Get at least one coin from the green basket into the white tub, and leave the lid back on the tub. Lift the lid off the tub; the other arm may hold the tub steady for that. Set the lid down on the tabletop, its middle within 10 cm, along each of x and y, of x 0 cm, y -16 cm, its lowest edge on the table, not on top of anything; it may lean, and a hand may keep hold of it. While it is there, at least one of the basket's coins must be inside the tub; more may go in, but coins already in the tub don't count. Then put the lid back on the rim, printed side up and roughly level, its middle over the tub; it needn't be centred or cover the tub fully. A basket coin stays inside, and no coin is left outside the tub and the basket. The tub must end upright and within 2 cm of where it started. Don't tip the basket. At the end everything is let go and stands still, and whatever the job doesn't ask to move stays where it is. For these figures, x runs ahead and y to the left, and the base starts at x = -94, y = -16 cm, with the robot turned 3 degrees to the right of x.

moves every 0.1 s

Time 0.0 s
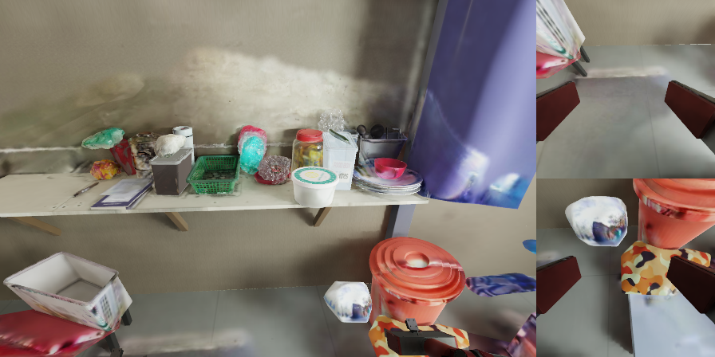C525 R607702389501569572600499499092e610660258 L392709372499568573600500502092e389663239 E500524

R497495504501498499500e501500502 B500500502
R489482512504494497500e503499506 L498503498
R478461524509489494500e506497513 L498504497
R468440534514484490500e509495520 L499502498
R457424538518480487500e512492526 L499501499
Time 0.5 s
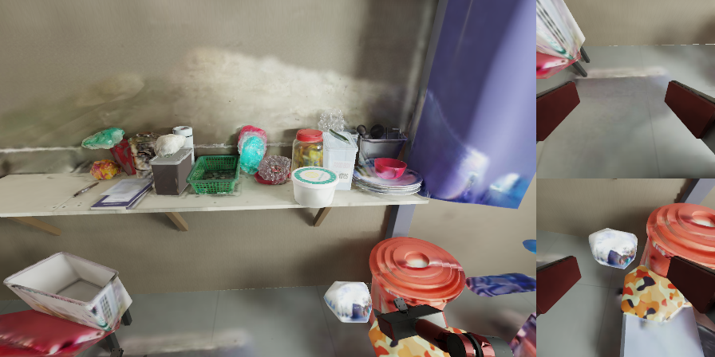C525 R596682400493557582597485518092e613658264 L392709372499568573600500502092e389663239 E500524

R448411535521477485500e515490530
R439403527524474482500e517487533
R433400517526473479500e519484535
R429403504527474478500e521481536
R428409491528474477500e522478536
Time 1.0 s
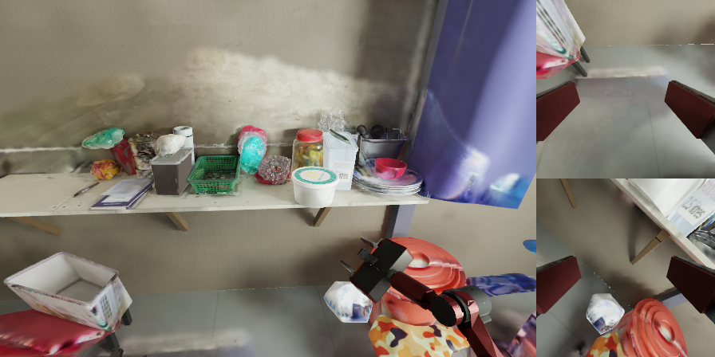C525 R561631409464523591565437542092e623650281 L392709372499568573600500502092e389663239 E500524

R429419479528475476500e521476534
R433430470527477477500e521475532
R439443463525478479500e520474529
R447456459523480480500e520474525
R456468460521483483500e518476522
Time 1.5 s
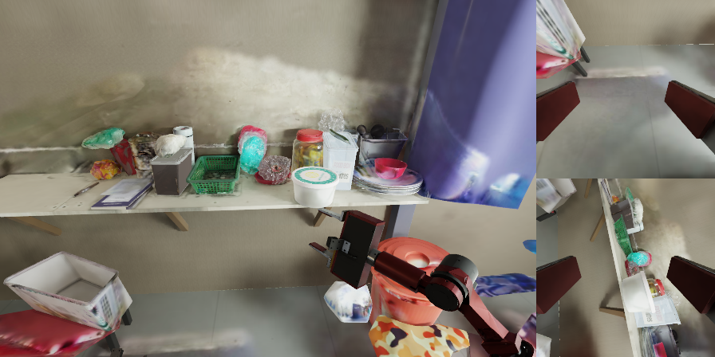C524 R529596391433503574517403519092e634635298 L392706371498568573600500504092e391660238 E500524

R465478463518486486500e515479517
R474487469514489488500e512482513
R482492477511492491500e509486510
R490496487506496496500e505492505
R496500496e501498502
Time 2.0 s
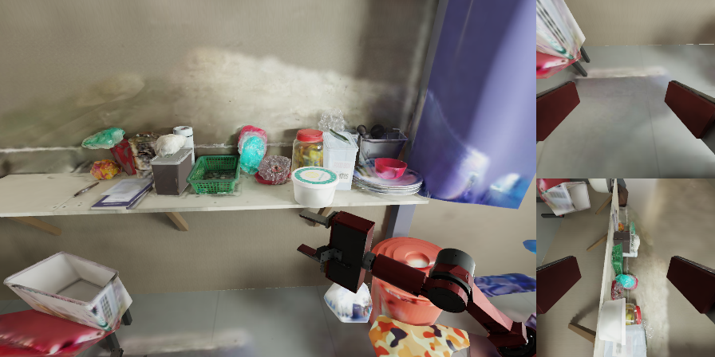C524 R519590378422500563500400500092e640627304 L392706371498568573600500504092e391660238 E500524

R498501499
hold
hold
R500502501
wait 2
L500499502e501500502
L499495507499500501500e502500508
L499490512498499501500e503500516
L498484519498499502500e505499524
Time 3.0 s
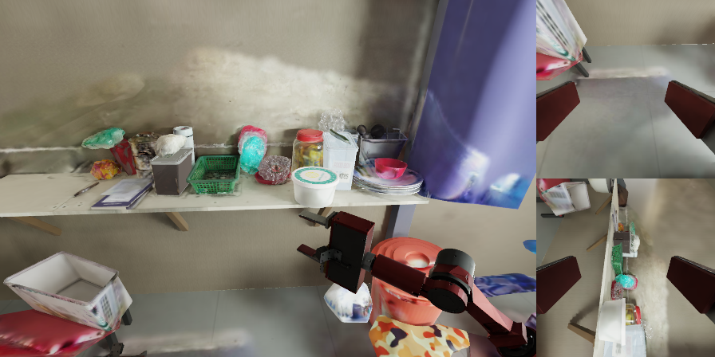C524 R519590378422500563500400500092e640627304 L391703374496569572600501504092e392659243 E500524

L498478524497500503500e507498532
L499472528497500503500e508496539
L500466530496499502500e509493544
L501460531495500502500e510490550
L503453531495501503500e511486554
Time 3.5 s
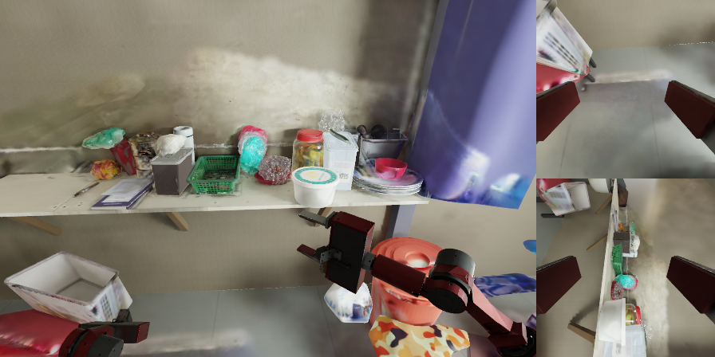C524 R519590378422500563500400500092e640627304 L390687388492575566600507504092e396656265 E500524

L505447529494501503500e512481556
L507442526494502502500e513476558
L510436522494503502500e514471558
L512433517493504502500e514466557
L513429512493505501500e514461556
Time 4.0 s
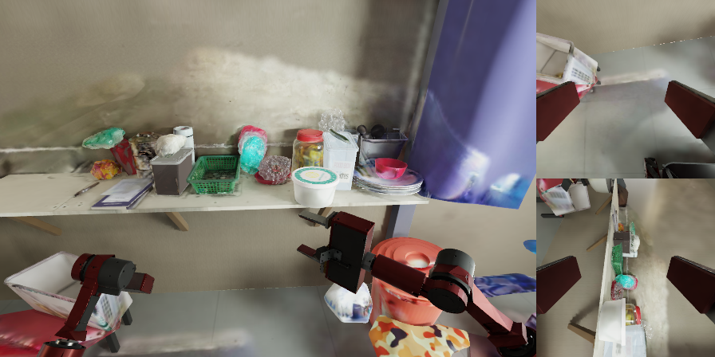C524 R519590378422500563500400500092e640627304 L394656398492583555599512497092e402641295 E500524

L514427506493505501500e514457553
L514426499493506501500e514454549
L515426493494507502500e513452544
L515427489494508502500e513450540
L514430484494508501500e513449535
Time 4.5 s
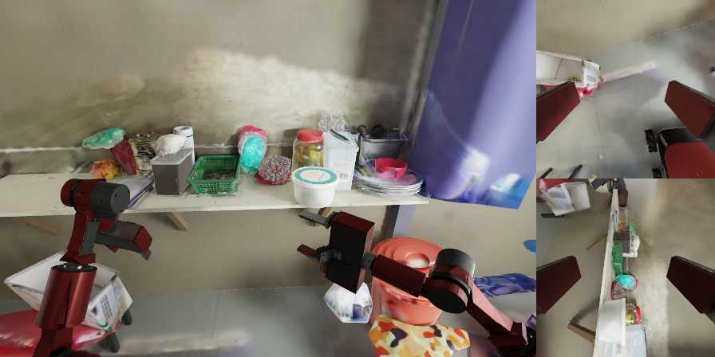C524 R519590378422500563500400500092e640627304 L401619395495590544598513483092e408617318 E500524

L512433480494508501500e512450530
L511439478495508502500e511452525
L510444477496507502500e510456520
L508452476496506502500e508460516
L506459478496506502500e507466512
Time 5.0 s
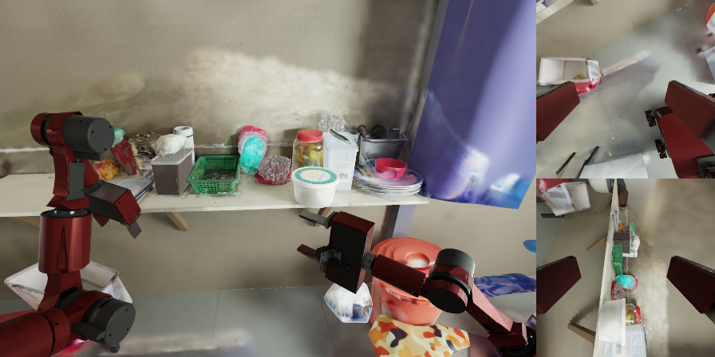C524 R519590378422500563500400500092e640627304 L407590382497593535594514469092e413595329 E500524

L505468482497505501500e506472509
L503477487498503501500e504480505
L502487492e503489503
L501494497e501496501
hold
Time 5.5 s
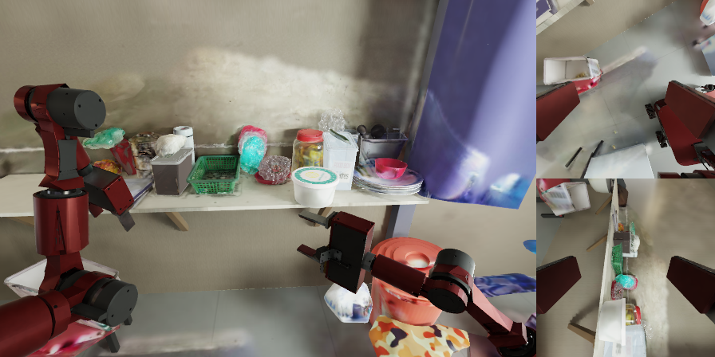C524 R519590378422500563500400500092e640627304 L408582378498594533593514465092e415587332 E500524

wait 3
B505501497
B510502494
B515502491
B518503491
B519503490
B519504489
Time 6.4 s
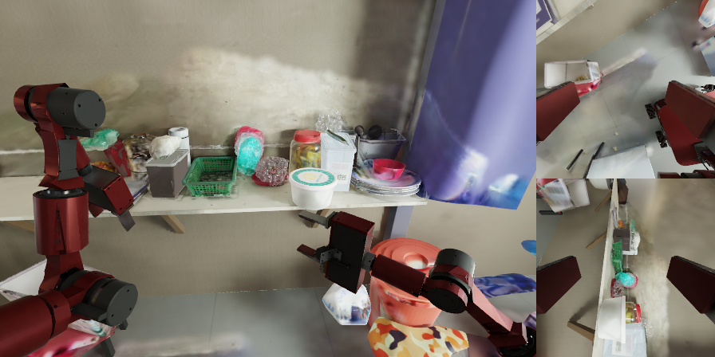C525 R521597377424500565500400500092e640634299 L410589380499594533592514462092e416594333 E500524

B519504489
B519504489
B519504489
B519504489
B519504489
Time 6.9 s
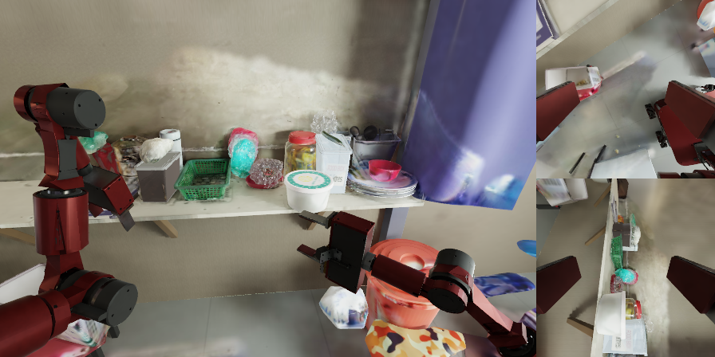C525 R518596380422500563500400500092e640633306 L408588379498594533593514465092e415594333 E500524

B519504488
B518503488
B518503489
B518503489
B519504489
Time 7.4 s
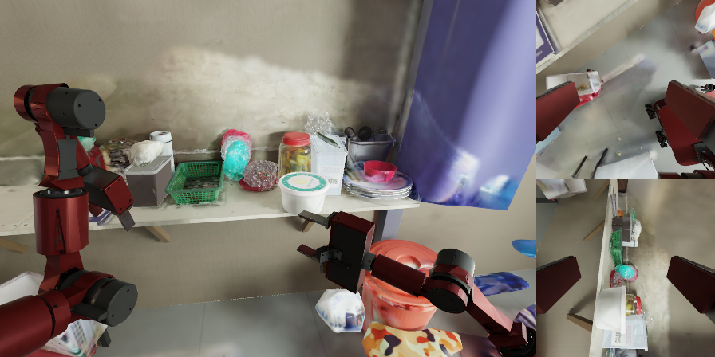C524 R519594377423500564500400500092e639631301 L408586378498594533592514464092e415591332 E500524

B519504489
B519504488
B519504488
B519504489
B519504489
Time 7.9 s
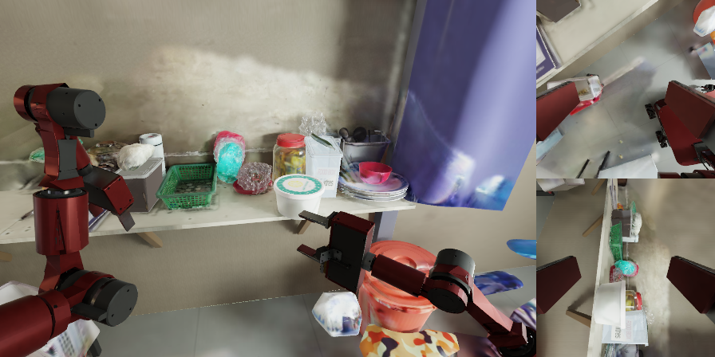C525 R519596376423500564500400500092e640633300 L408588377498594533592514464092e415593331 E500524

B519504489
B519504489
B519504489
B519504489
B518504488
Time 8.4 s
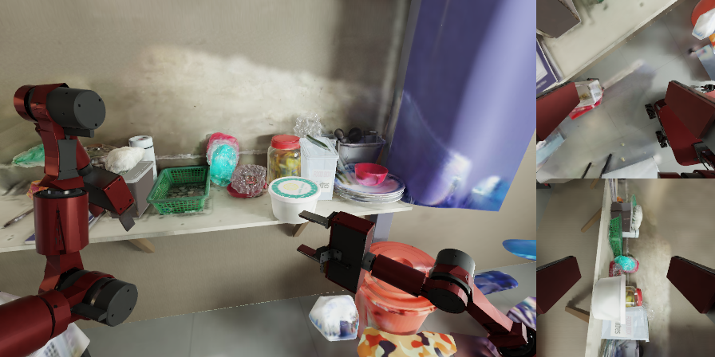C525 R521592379423500563500400500092e642629304 L410584379498594533592514465092e417589333 E500524

B518504488
B518504489
B519503489
B519503489
B519504489
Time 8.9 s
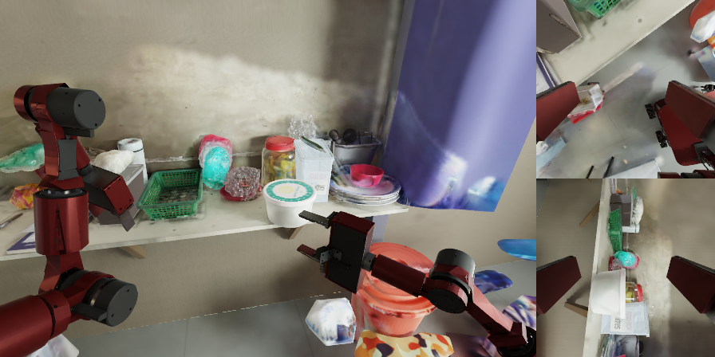C524 R519589377423500564500400500092e640626302 L408581377498594533592514464092e415586331 E500524

B519504489
B519504489
B519504488
B519503488
B519503489
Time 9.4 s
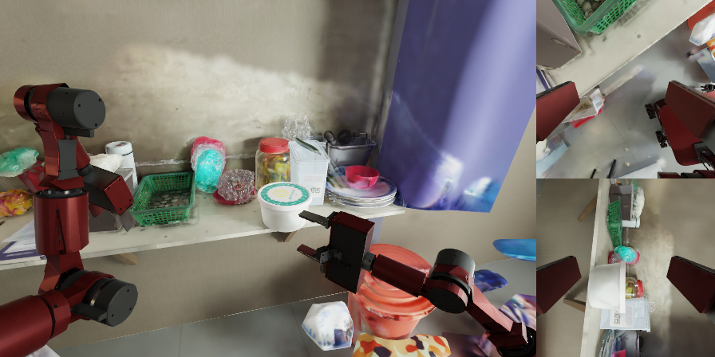C524 R521593378424500564500400500092e641630301 L410585379498594533592514463092e417590333 E500524

B518503489
B518503489
B518503489
B519503489
B519503489
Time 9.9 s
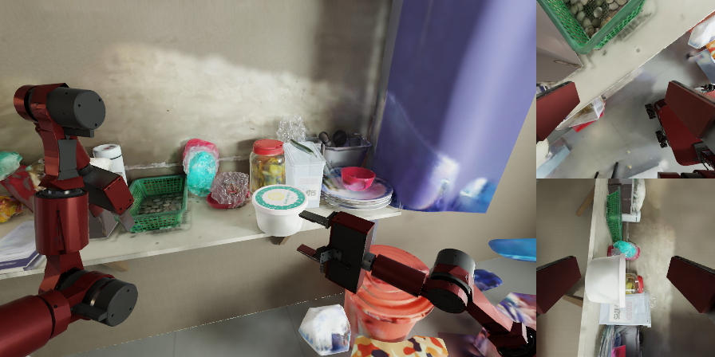C524 R519592377424500564500400500092e639629301 L408584379498594533592514463092e414589333 E500524

B519503488
B519503488
B519503489
B519503489
B519502489
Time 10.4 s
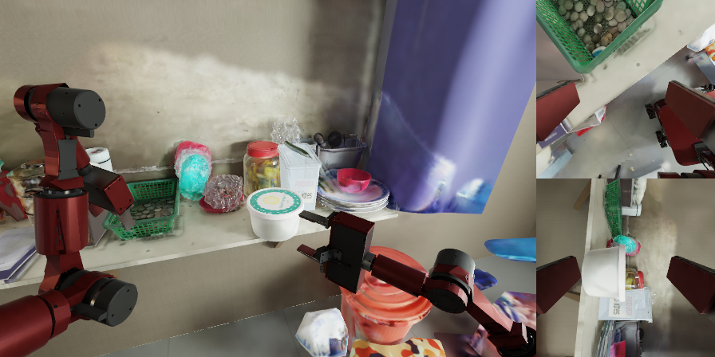C524 R520592379423500563500400500092e641629305 L409584379498594533592514465092e416589333 E500524

B519502489
B519502489
B519502489
B519502488
B519502489
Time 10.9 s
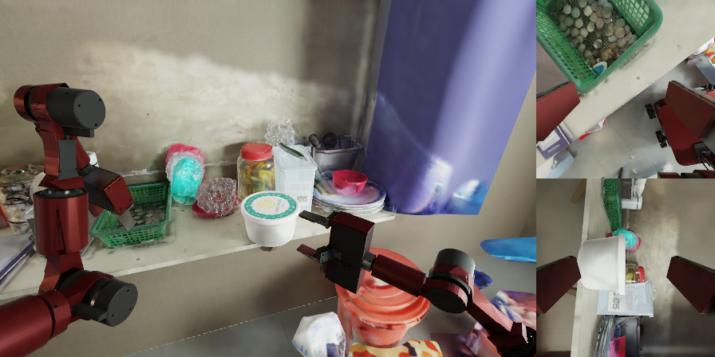C525 R521593377423500564500400500092e641631301 L410586379498594533592514463092e417591332 E500524

B519502489
B519502488
B519503489
B519503489
B519503488
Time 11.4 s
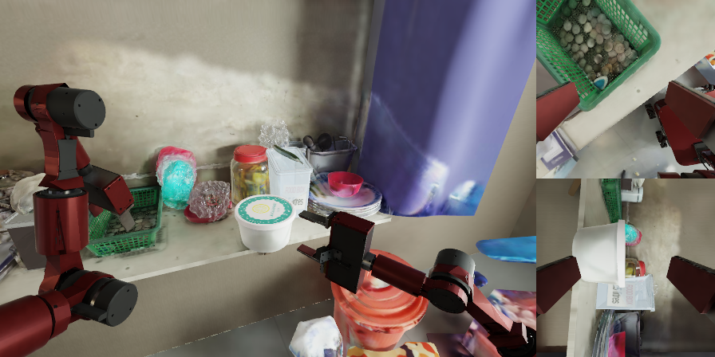C525 R520594379424500565500400500092e640631302 L410587381499594533592514463092e416592334 E500524

B519502489
B514501491
B510500495
B505500497
hold
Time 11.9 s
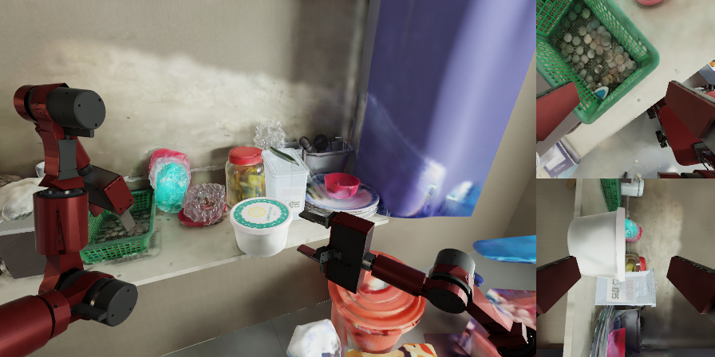C524 R520593378423500564500400500092e640630303 L409585378498594533592514464092e416590332 E500524

hold
hold
hold
R496500503500500499484 L497503504499501500460
R493500507500500499484 L494506507497501500460
R492499508500500500478 L493507508497500500463
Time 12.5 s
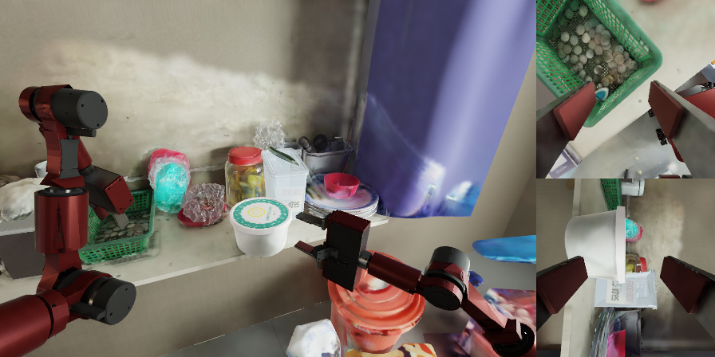C524 R518593379423500564500400500071e638630304 L408587380498595530592513463048e414590332 E500524

R492499508500500500482 L492506509497500500476
R492499508500499500478e485506502 L492506509497500500492
R492499508500499500482e484508501 L492506508497500500500
R491500507499500501481 L493507508496500499500
R491500507500500500486 L493506509496499499500
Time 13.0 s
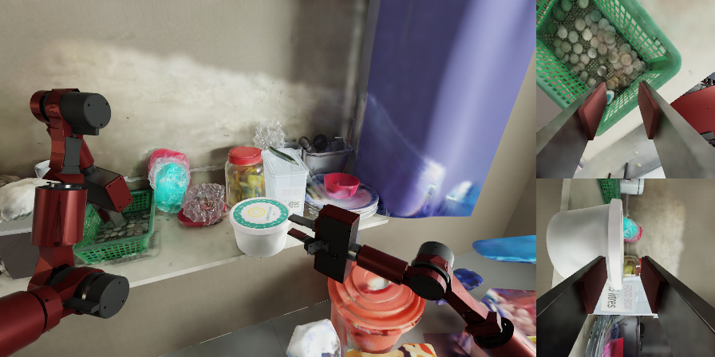C524 R514592384423500563500400500033e632631306 L404590385499597524592510462033e411589333 E500524

R491500507500500500491 L492506509497500500500
R492500507500500500494 L492507508497500500500
R494499505e486506500 L493508507497500500500
R495499504e486508498 L494508508497500500500
R496500502499500500473 L493508508496500500500
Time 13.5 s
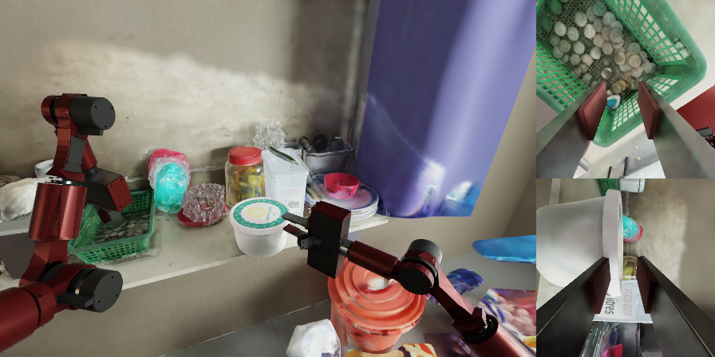C524 R510592387423500563500400499015e627633307 L400594389499598518592508462033e407588334 E500524

R498500500500500500473 L493508507496500500500
L494509506497500500500
L494510506497500500500
R500499500e493506496 L494510507497500500500
Re491507496 L495509506497500499500
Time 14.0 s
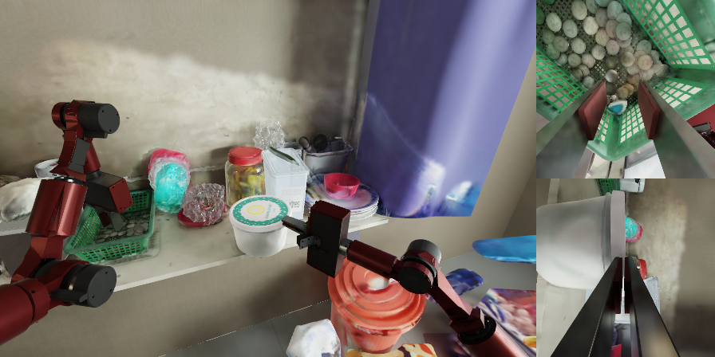C524 R510591387423500563500400499002e625634307 L397600392499599512592505461033e404586334 E500524

L497506503e490499501
R500495500 L497505503498500500500e490499501
R500491499 L496507504
R500492499 L497507503498500500500
R498493499e488505498 L497505503498500500500
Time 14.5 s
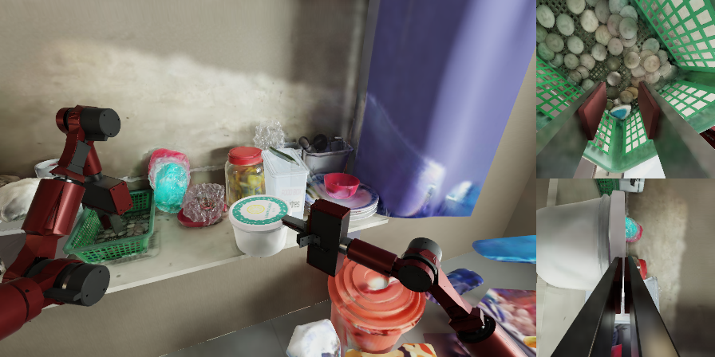C524 R510589387423500564500400500002e624634307 L396603394500600508592503461033e401586334 E500524

R498493498e486507498 L498506503498500500500
R498491498 L498506503
R498495498 L498505502498500500500
R499495498 L498504502
R499496498 L499504502
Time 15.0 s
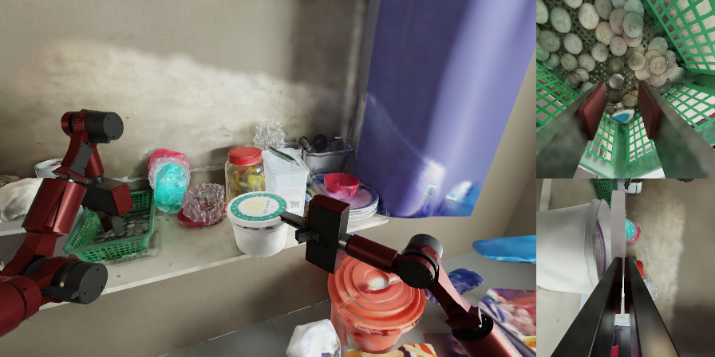C524 R509587386423500563500400500002e620634307 L395606395500600505592502461033e400585334 E500524

R499496498e488506497 L499504502499500500500
R499496498e487507496 L498503501e492498500
R498496498 L499504501499500500500e491499500
R498498499 L498503501
R500498499 L499502501
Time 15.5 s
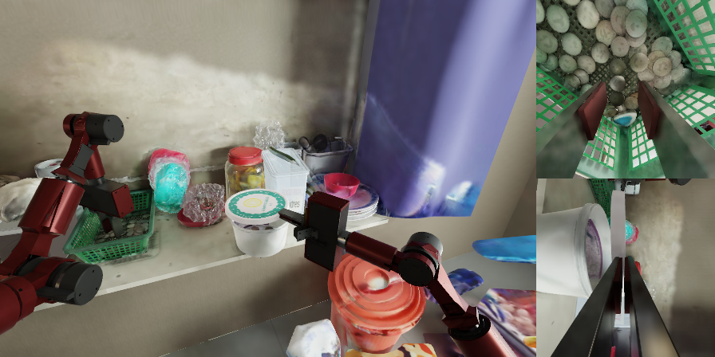C524 R508585385423500563500400500002e617635307 L394607396500600504592501460033e398585334 E500524

L499502501499500500500
L499503501
Re491506496 L499503501499500500500
Re490507495 L499503501
L499503502499500500500
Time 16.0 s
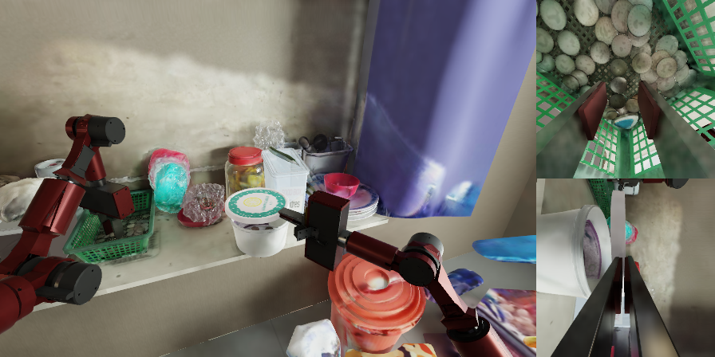C524 R508584384423500563500400499002e615636307 L394609396500600502592501461033e397585334 E500524

L499503502
L499502501499500500500
L499502501
Le494499500
Le494500500
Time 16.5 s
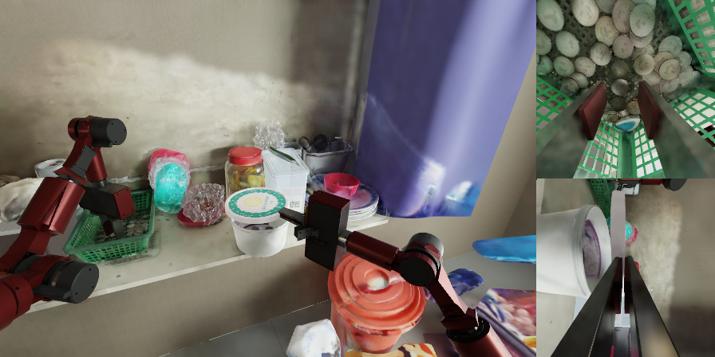C524 R508584384423499563500400499002e614637306 L393610397500600501592500460033e396584334 E500524

hold
hold
hold
R490501499e492500502
R465504495498500499499e473499507
R437504486497499498499e451496511
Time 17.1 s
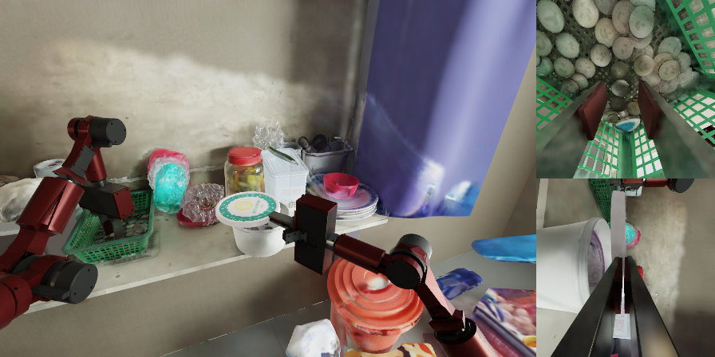C524 R498586383423502564499400502002e607637307 L393610397500600501592500460033e395584334 E500524

R421499478e438494510
R420494473e435491506
R432490472e444490503
R456491479e463492501
R483496491e485496500
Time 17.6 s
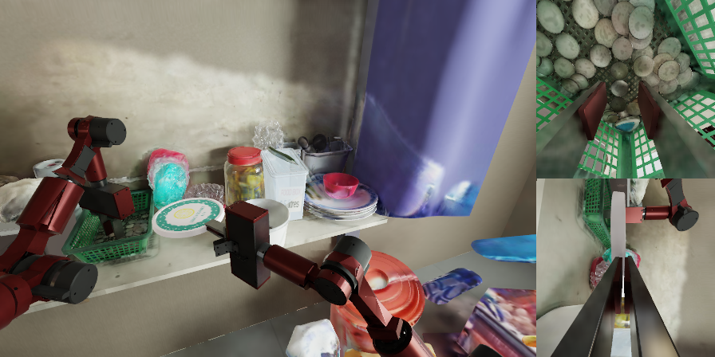C524 R467583371422503562498400502002e582633310 L393610397500600501592500460033e395584334 E500524

R497499499
hold
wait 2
R500505501500501499499 L498505499
R500510501 L495509499
R500513501 L496511499
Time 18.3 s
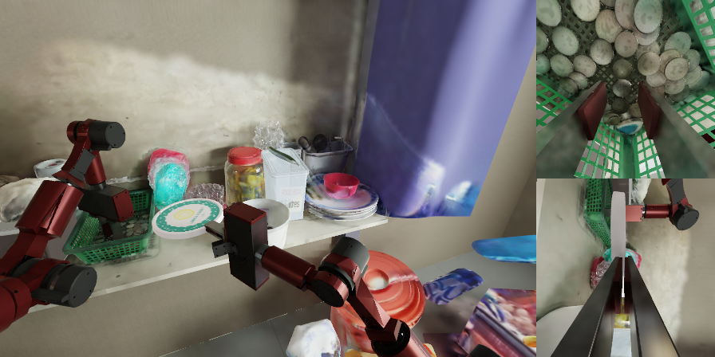C524 R466585371423503563497400502002e581634309 L392612397500600501592500461033e395586334 E500524

R499513501e498510489 L498512500
R499513502499500499499e496509489 L500510500
R499513501 L500507500
R500513501499500499499 L500505500
R500513500499500498499 L500503500
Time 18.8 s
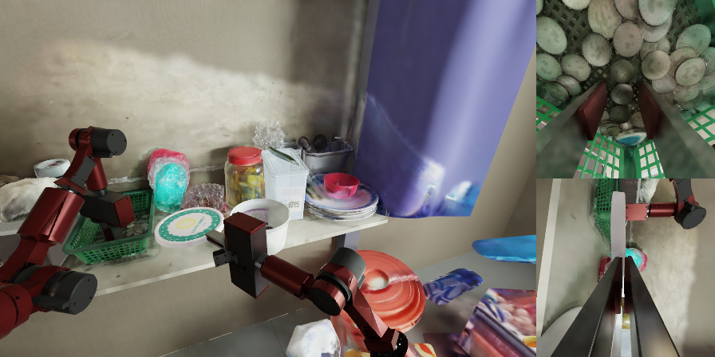C524 R466592372423506563495400503002e581637305 L392616397500600501592500461033e394589333 E500524

R500513500499500498499 L500503500
R500513501498500498499 L500503500
R500513501e498505493 L500502500500500500468
R500512500499500499499e498506492 L500501500500500500468
R500514500498500498499 L500501500500500500477e494500500
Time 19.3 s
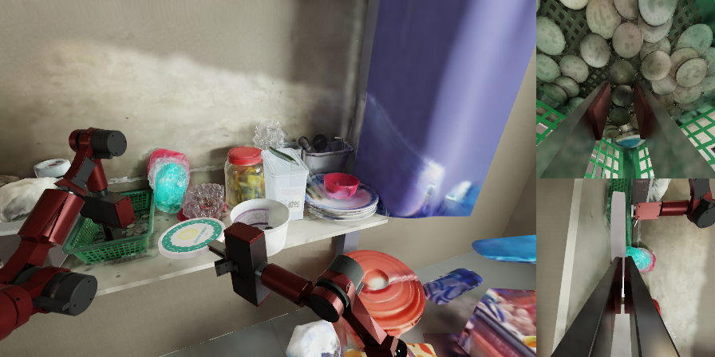C524 R466599373423510563492400506002e582640303 L392617397500600501592500461024e394589333 E500524

R499513500 L500501500500500500477e494500500
R499512501499500498499 L499495499500500500477
R500513501 L500490500
R500509500499500499499 L500489500
R500507500 L501488500
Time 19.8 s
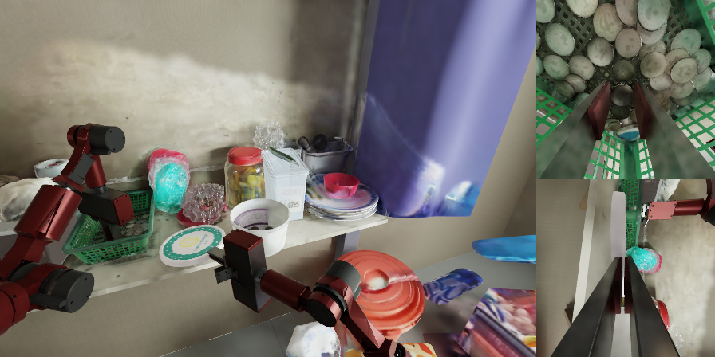C524 R466605373423513563490401508002e582641302 L392613397500600501592501460024e393587334 E500524

R500504500 L502488500
R500504500 L502487500501500500490
R500503500499500499499 L502487500502500500490
R500503500 L503488500502500499490
R500503500 L504488501502500499490
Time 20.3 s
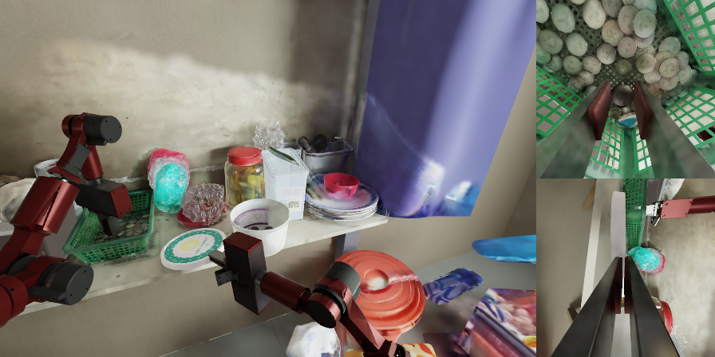C524 R466607373424514563489401509002e583641302 L392607397500600504592501461024e393584334 E500524

R499503500 L504488501503500500490
R499503500 L504488500503500500490
R500502500 L504489500503500500490
R500502500 L503493500
R500502500 L503494500502500500490
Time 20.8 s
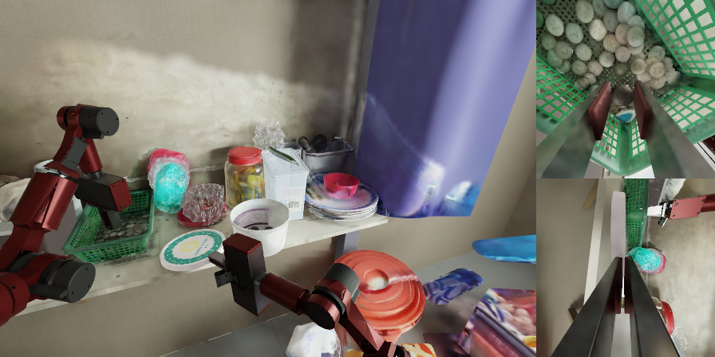C524 R466608373424514563489401509002e583641301 L394602397500600508592503461024e394583335 E500524

R500502500499500499499 L503493500e495499500
R500502501 L503493500502500500490e495499500
R500502500 L503493500503500500490
L503494500
R500501500 L503495500501500500490
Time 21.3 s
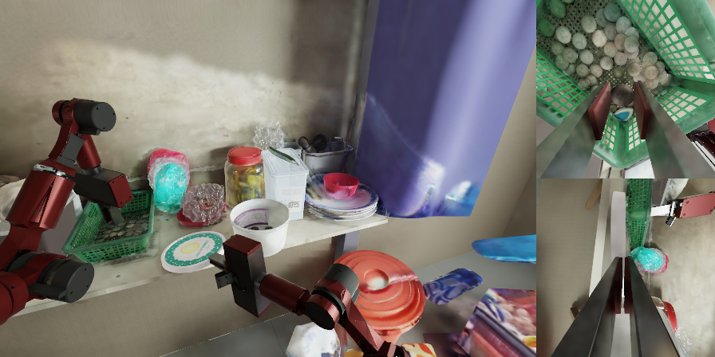C524 R466609373424516563488401510002e583641301 L396599397501599512592504461024e394582335 E500524

R500501501 L502495500502500500490
L502497500
R500501500 L502497500
L501497500
R500501500 L502497500501500500490
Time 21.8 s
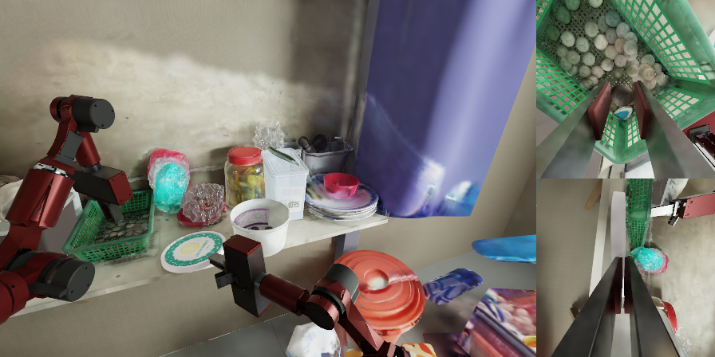C524 R466609373424516563488401510002e583641301 L396597397501599514592505461024e394582335 E500524

L502497500
R500502500 L502497500
L502497500501500500490
L501497500
R500502500500500499499
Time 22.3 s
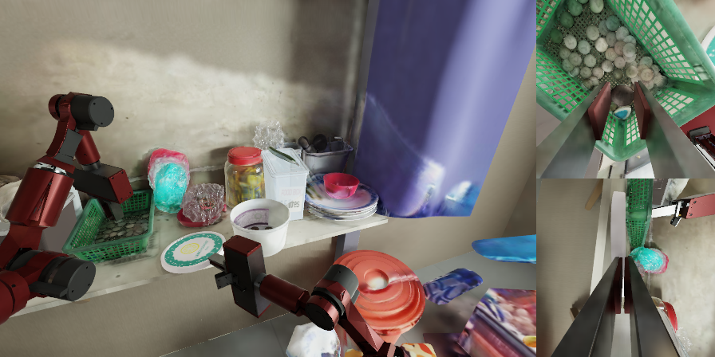C524 R466610373424516563488401510002e583642301 L397595397501599515592505461024e395581335 E500524

R500503500
R500503500
R500503500 Le493501500
R500504501499500499499 Le493500500
R500504500
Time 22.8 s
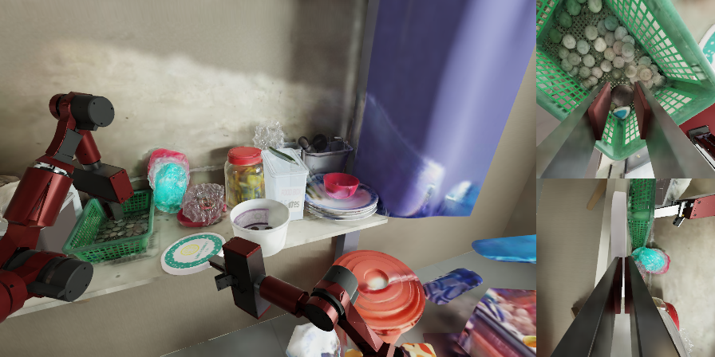C524 R466611373424517563487401510002e583642301 L397595397501599515592505461024e394581335 E500524

R500502500
hold
hold
hold
hold
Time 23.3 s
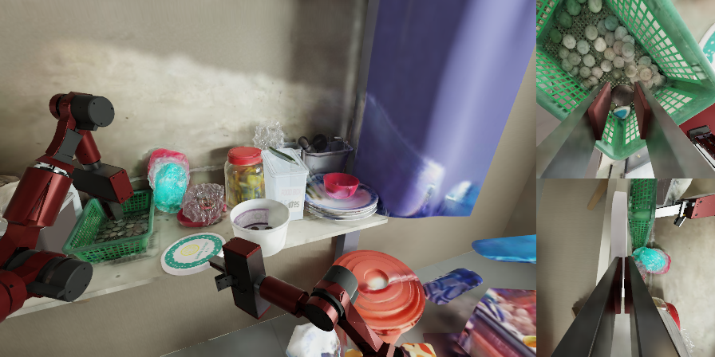C524 R466611373424517563487401511002e583642301 L397595397501599515592505461024e395581335 E500524

hold
L520499504502501499490e511500501
L572497511504503498490e539498502
L633492511507505496490e571492501
L673484498509508494490e591488494
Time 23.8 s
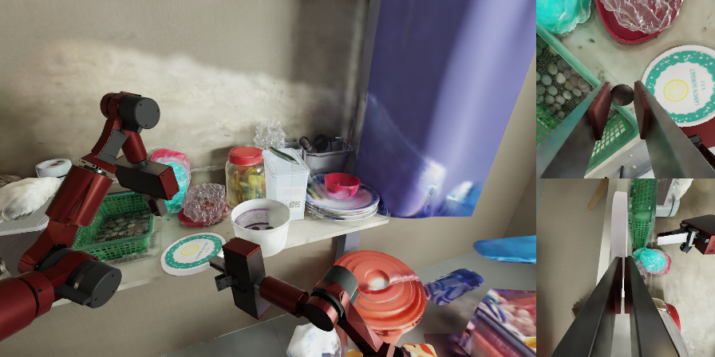C524 R466611373424517563487401511002e583642301 L435593401506597523591504459024e412579335 E500524

L607488493506506496490e556491494
L603485482505506495490e553490489
L625481471506505493490e563487483
L603482470505506494490e552489483
L539492486502503497490e520496493
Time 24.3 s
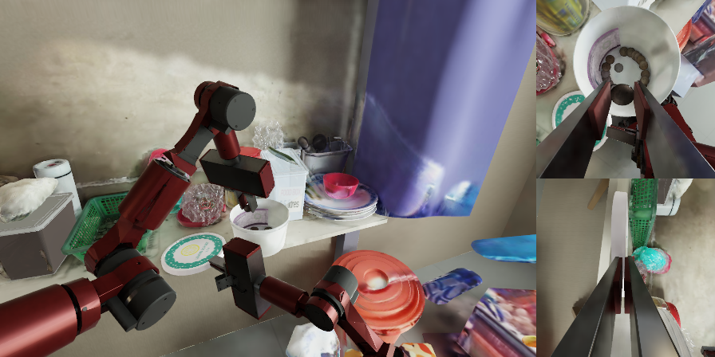C524 R466610374424517562487401511002e583640302 L489583392518593531587500451024e441572330 E500524

L507498497
hold
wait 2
L502508501499500501490e500500500
L506527504495501504490e498499501
L507547506491501506490e495498503
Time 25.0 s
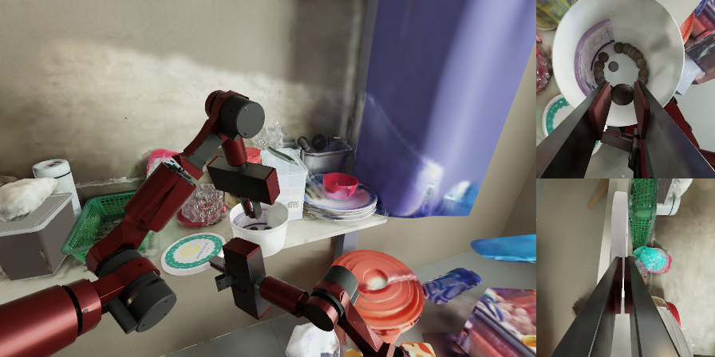C524 R466610374424517562487401511002e583640302 L491591393515595526586500450024e441572330 E500524

L503557506489500506490e494498503
L498554505490499506490e494499503
L496537503493499504490e496499502
L498515501e498500501
L500503501
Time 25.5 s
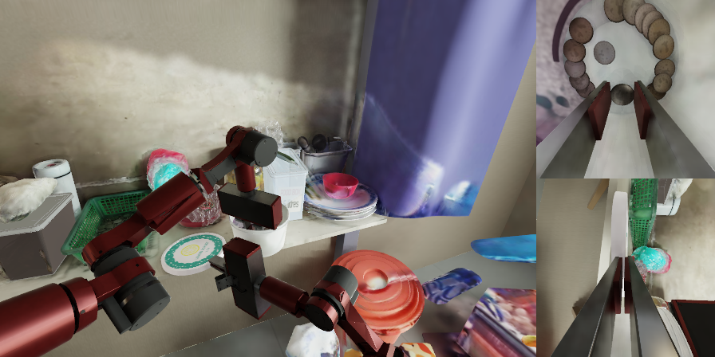C524 R466610374424517562487401511002e583640302 L491610394508599514587500451024e439571331 E500524

L500500500
hold
hold
L500499500501500500514
L500499500500500500514
L500500500500500500507
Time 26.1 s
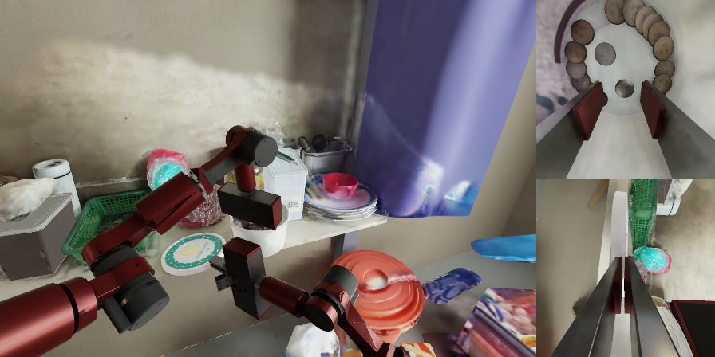C524 R466610374424517562487401511002e583640302 L491609395508599514587500451038e439571331 E500524

hold
hold
hold
hold
L500495500500500498500e498500501
L500484501502499495500e492501503
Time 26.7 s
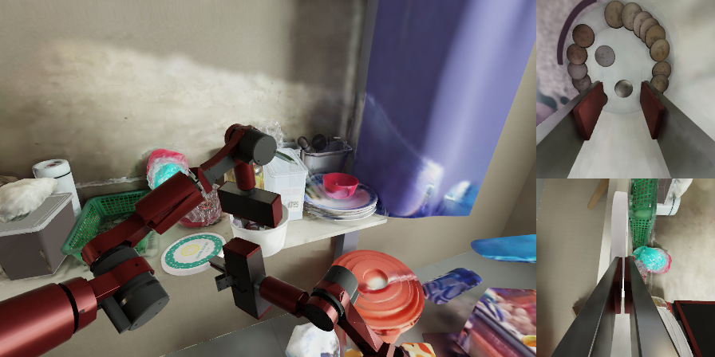C524 R466610374424517562487401511002e583640302 L491607395510598515587499451038e438572331 E500524

L498471502504499491500e484502506
L495459500505500487500e477504507
L490451498506500485500e473504508
L485448495507501486500e472504507
L481449492508501487500e472503506
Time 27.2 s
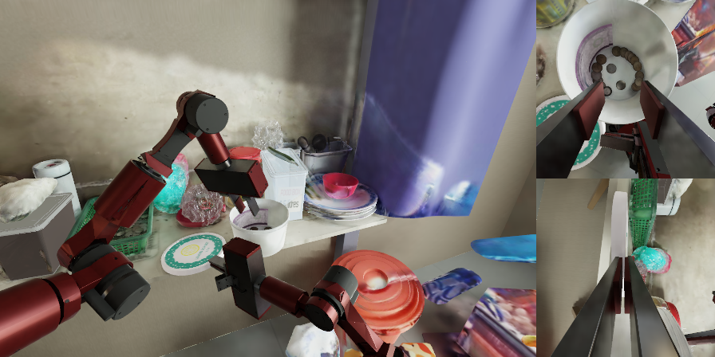C524 R466610374424517562487401511002e583640302 L487584393533591526584483449038e426574335 E500524

L481455491508501488500e474503505
L482466492506501491500e480502504
L488480494504500495500e488501502
L495493497e495500501
hold
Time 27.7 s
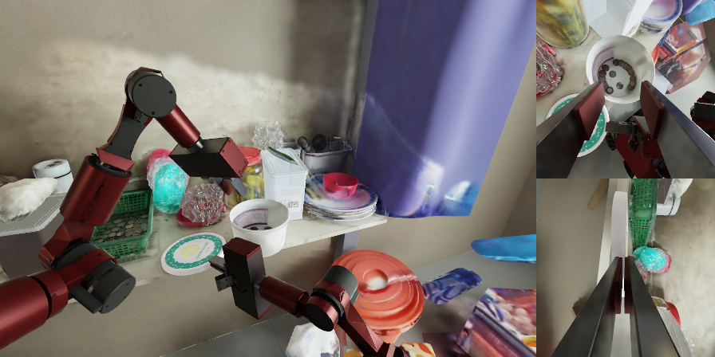C524 R466610374424517562487401511002e583640303 L481571390544584533582478447037e418575336 E500524

hold
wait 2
R500469501502500503499e495491509
R501413499506500507499e484475524
R503401495507500508499e481470526
R501449495504499505499e490484513
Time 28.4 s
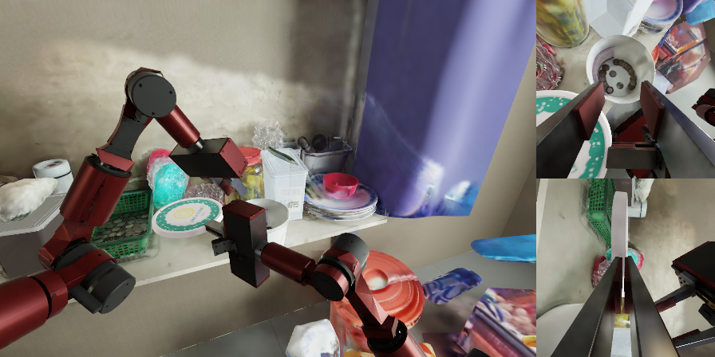C524 R466582373422507563495400504002e578632310 L481571390544584533582478447037e418575336 E500524

R499489498
hold
hold
hold
R506501502e506500502
R520503508501500500499e525500507
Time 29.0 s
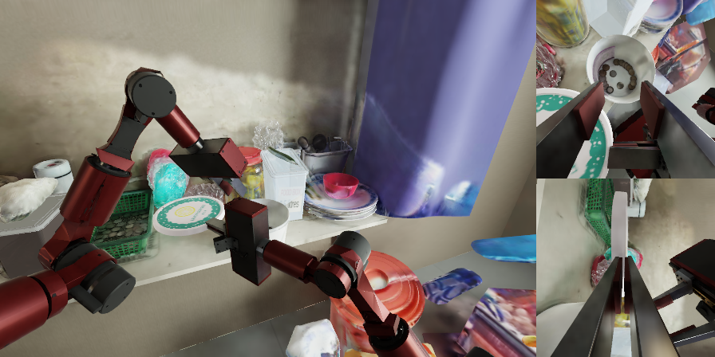C524 R468582374422507563495400504002e582632311 L481571390544584533582478447037e418575336 E500524

R539506516502500500499e548499511
R555509520e567497511
R565508519502501501499e577493508
R567507516e579490502
R563506513e572488497
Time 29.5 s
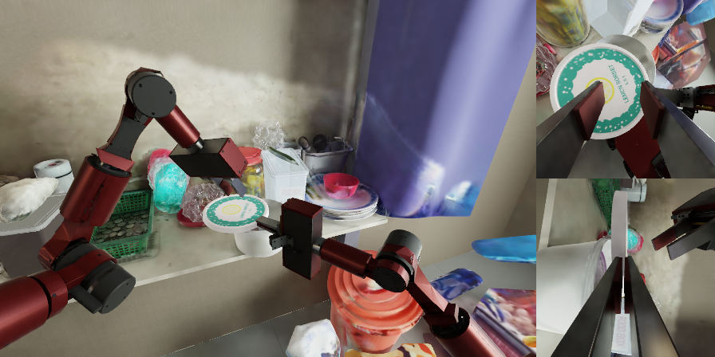C524 R498588381423504563496400502002e614631313 L481572389544584533582478446037e418576335 E500524

R552504508499501500499e557488495
R533502504e535492495
R512501502e514497497
R502500501
hold
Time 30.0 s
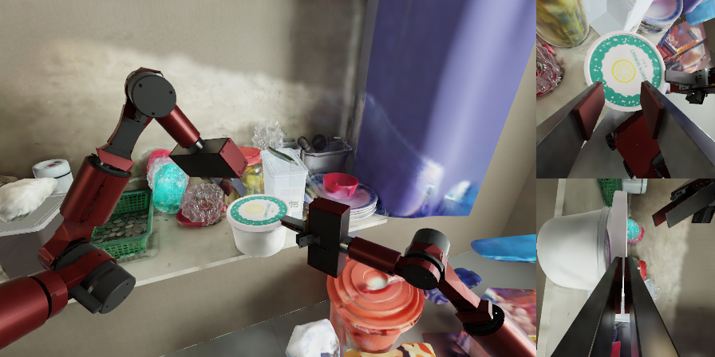C524 R509587384423505563496400503002e628626313 L481571390544584533582478447037e418575336 E500524

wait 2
R500500501
R500501503
R500500502
R499500502499500500499e488510496
R499501503e485511495
R499501503
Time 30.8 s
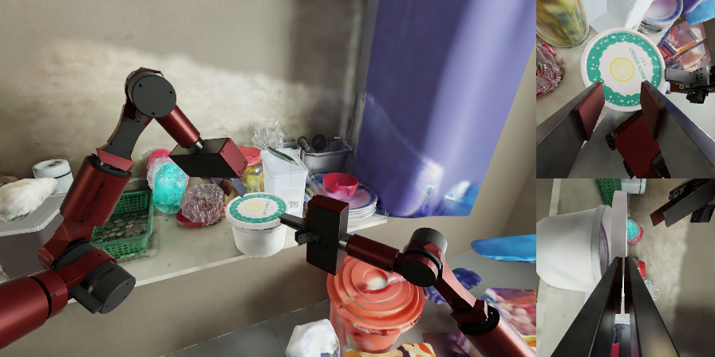C524 R508586385423504563497400503002e624628312 L481571390544584533582478447037e418575336 E500524

R499501503499500499499
R500500503
R500501502e489508496
R500502502499500498499e486509496
R500502502
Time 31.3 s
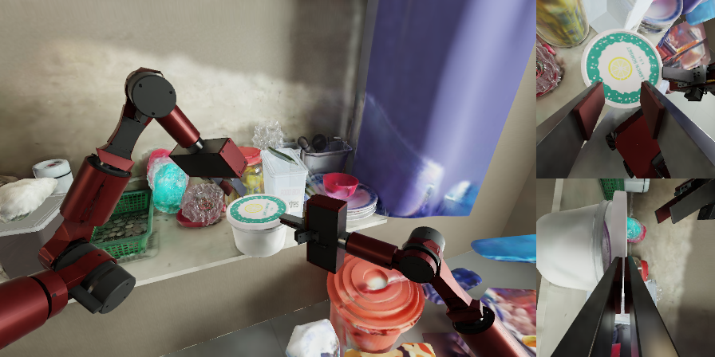C524 R509587387423507563494400504002e621630312 L481571390544584533582478447037e418575336 E500524

R499501502499500499499
R500501502498500498499
R501502501497499497499e490502501
R501500501499500498514e488506498
R499500500499500500510
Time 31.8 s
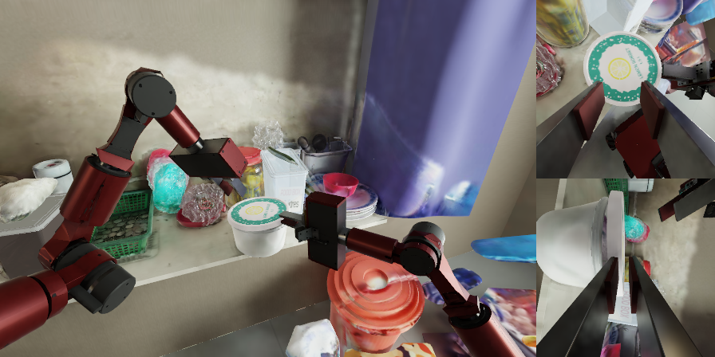C524 R509587387423511563491401506011e618630312 L481571390544584533582478447037e418575336 E500524

R500500500
hold
Re493506496
Re493506496
hold
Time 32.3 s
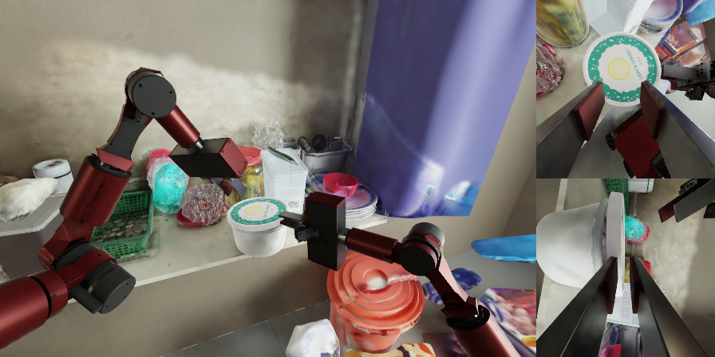C524 R508587387423511562491401507012e617632311 L481571390544584533582478447037e418575336 E500524

hold
hold
R512503492e510507491
R537512474500500501500e536515473
R553519458e555518457
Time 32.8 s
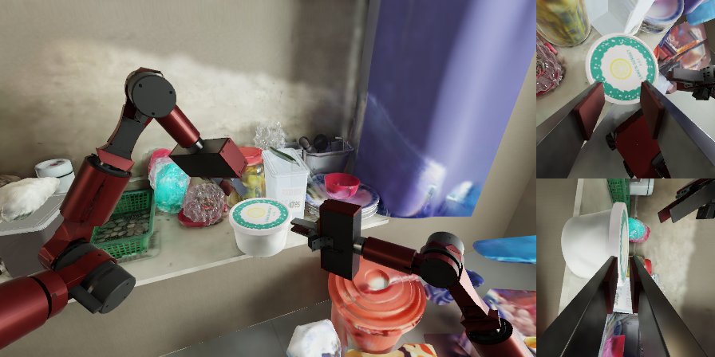C524 R519592379423511563492401507012e624636304 L481572389544584533582478446037e418576335 E500524

R543518463500501499500e546512463
R519509483e520505483
R504503497
hold
hold
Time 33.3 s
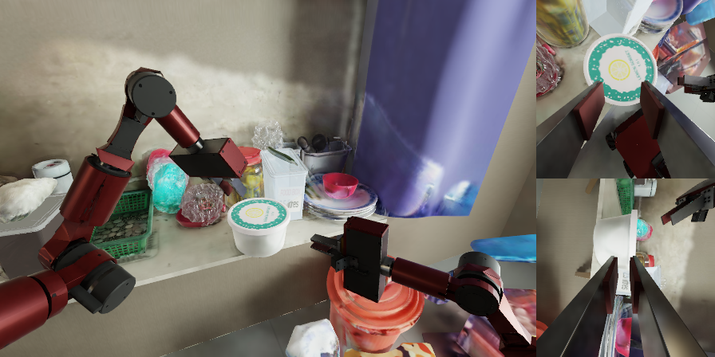C524 R526594373423512563491401508012e635637297 L481571390544584533582478447037e418575336 E500524

hold
hold
hold
hold
hold
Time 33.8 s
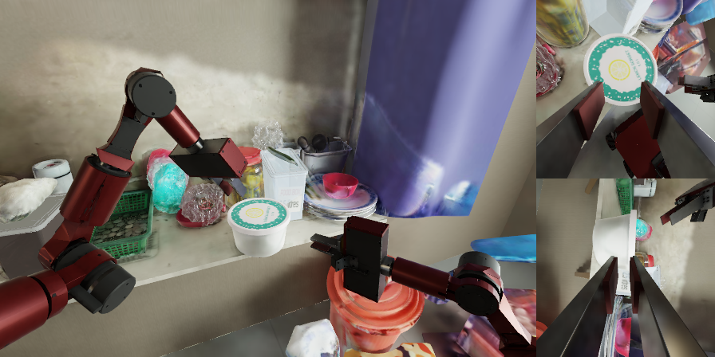C524 R526594373423512563491401508012e634637298 L481571390544584533582478447037e418575336 E500524

hold
hold
hold
hold
hold
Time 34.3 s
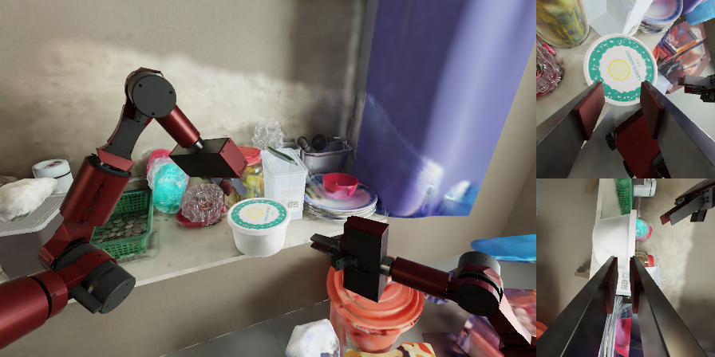C524 R526594373423512563491401508012e634637298 L481571390544584533582478447037e418575336 E500524

done
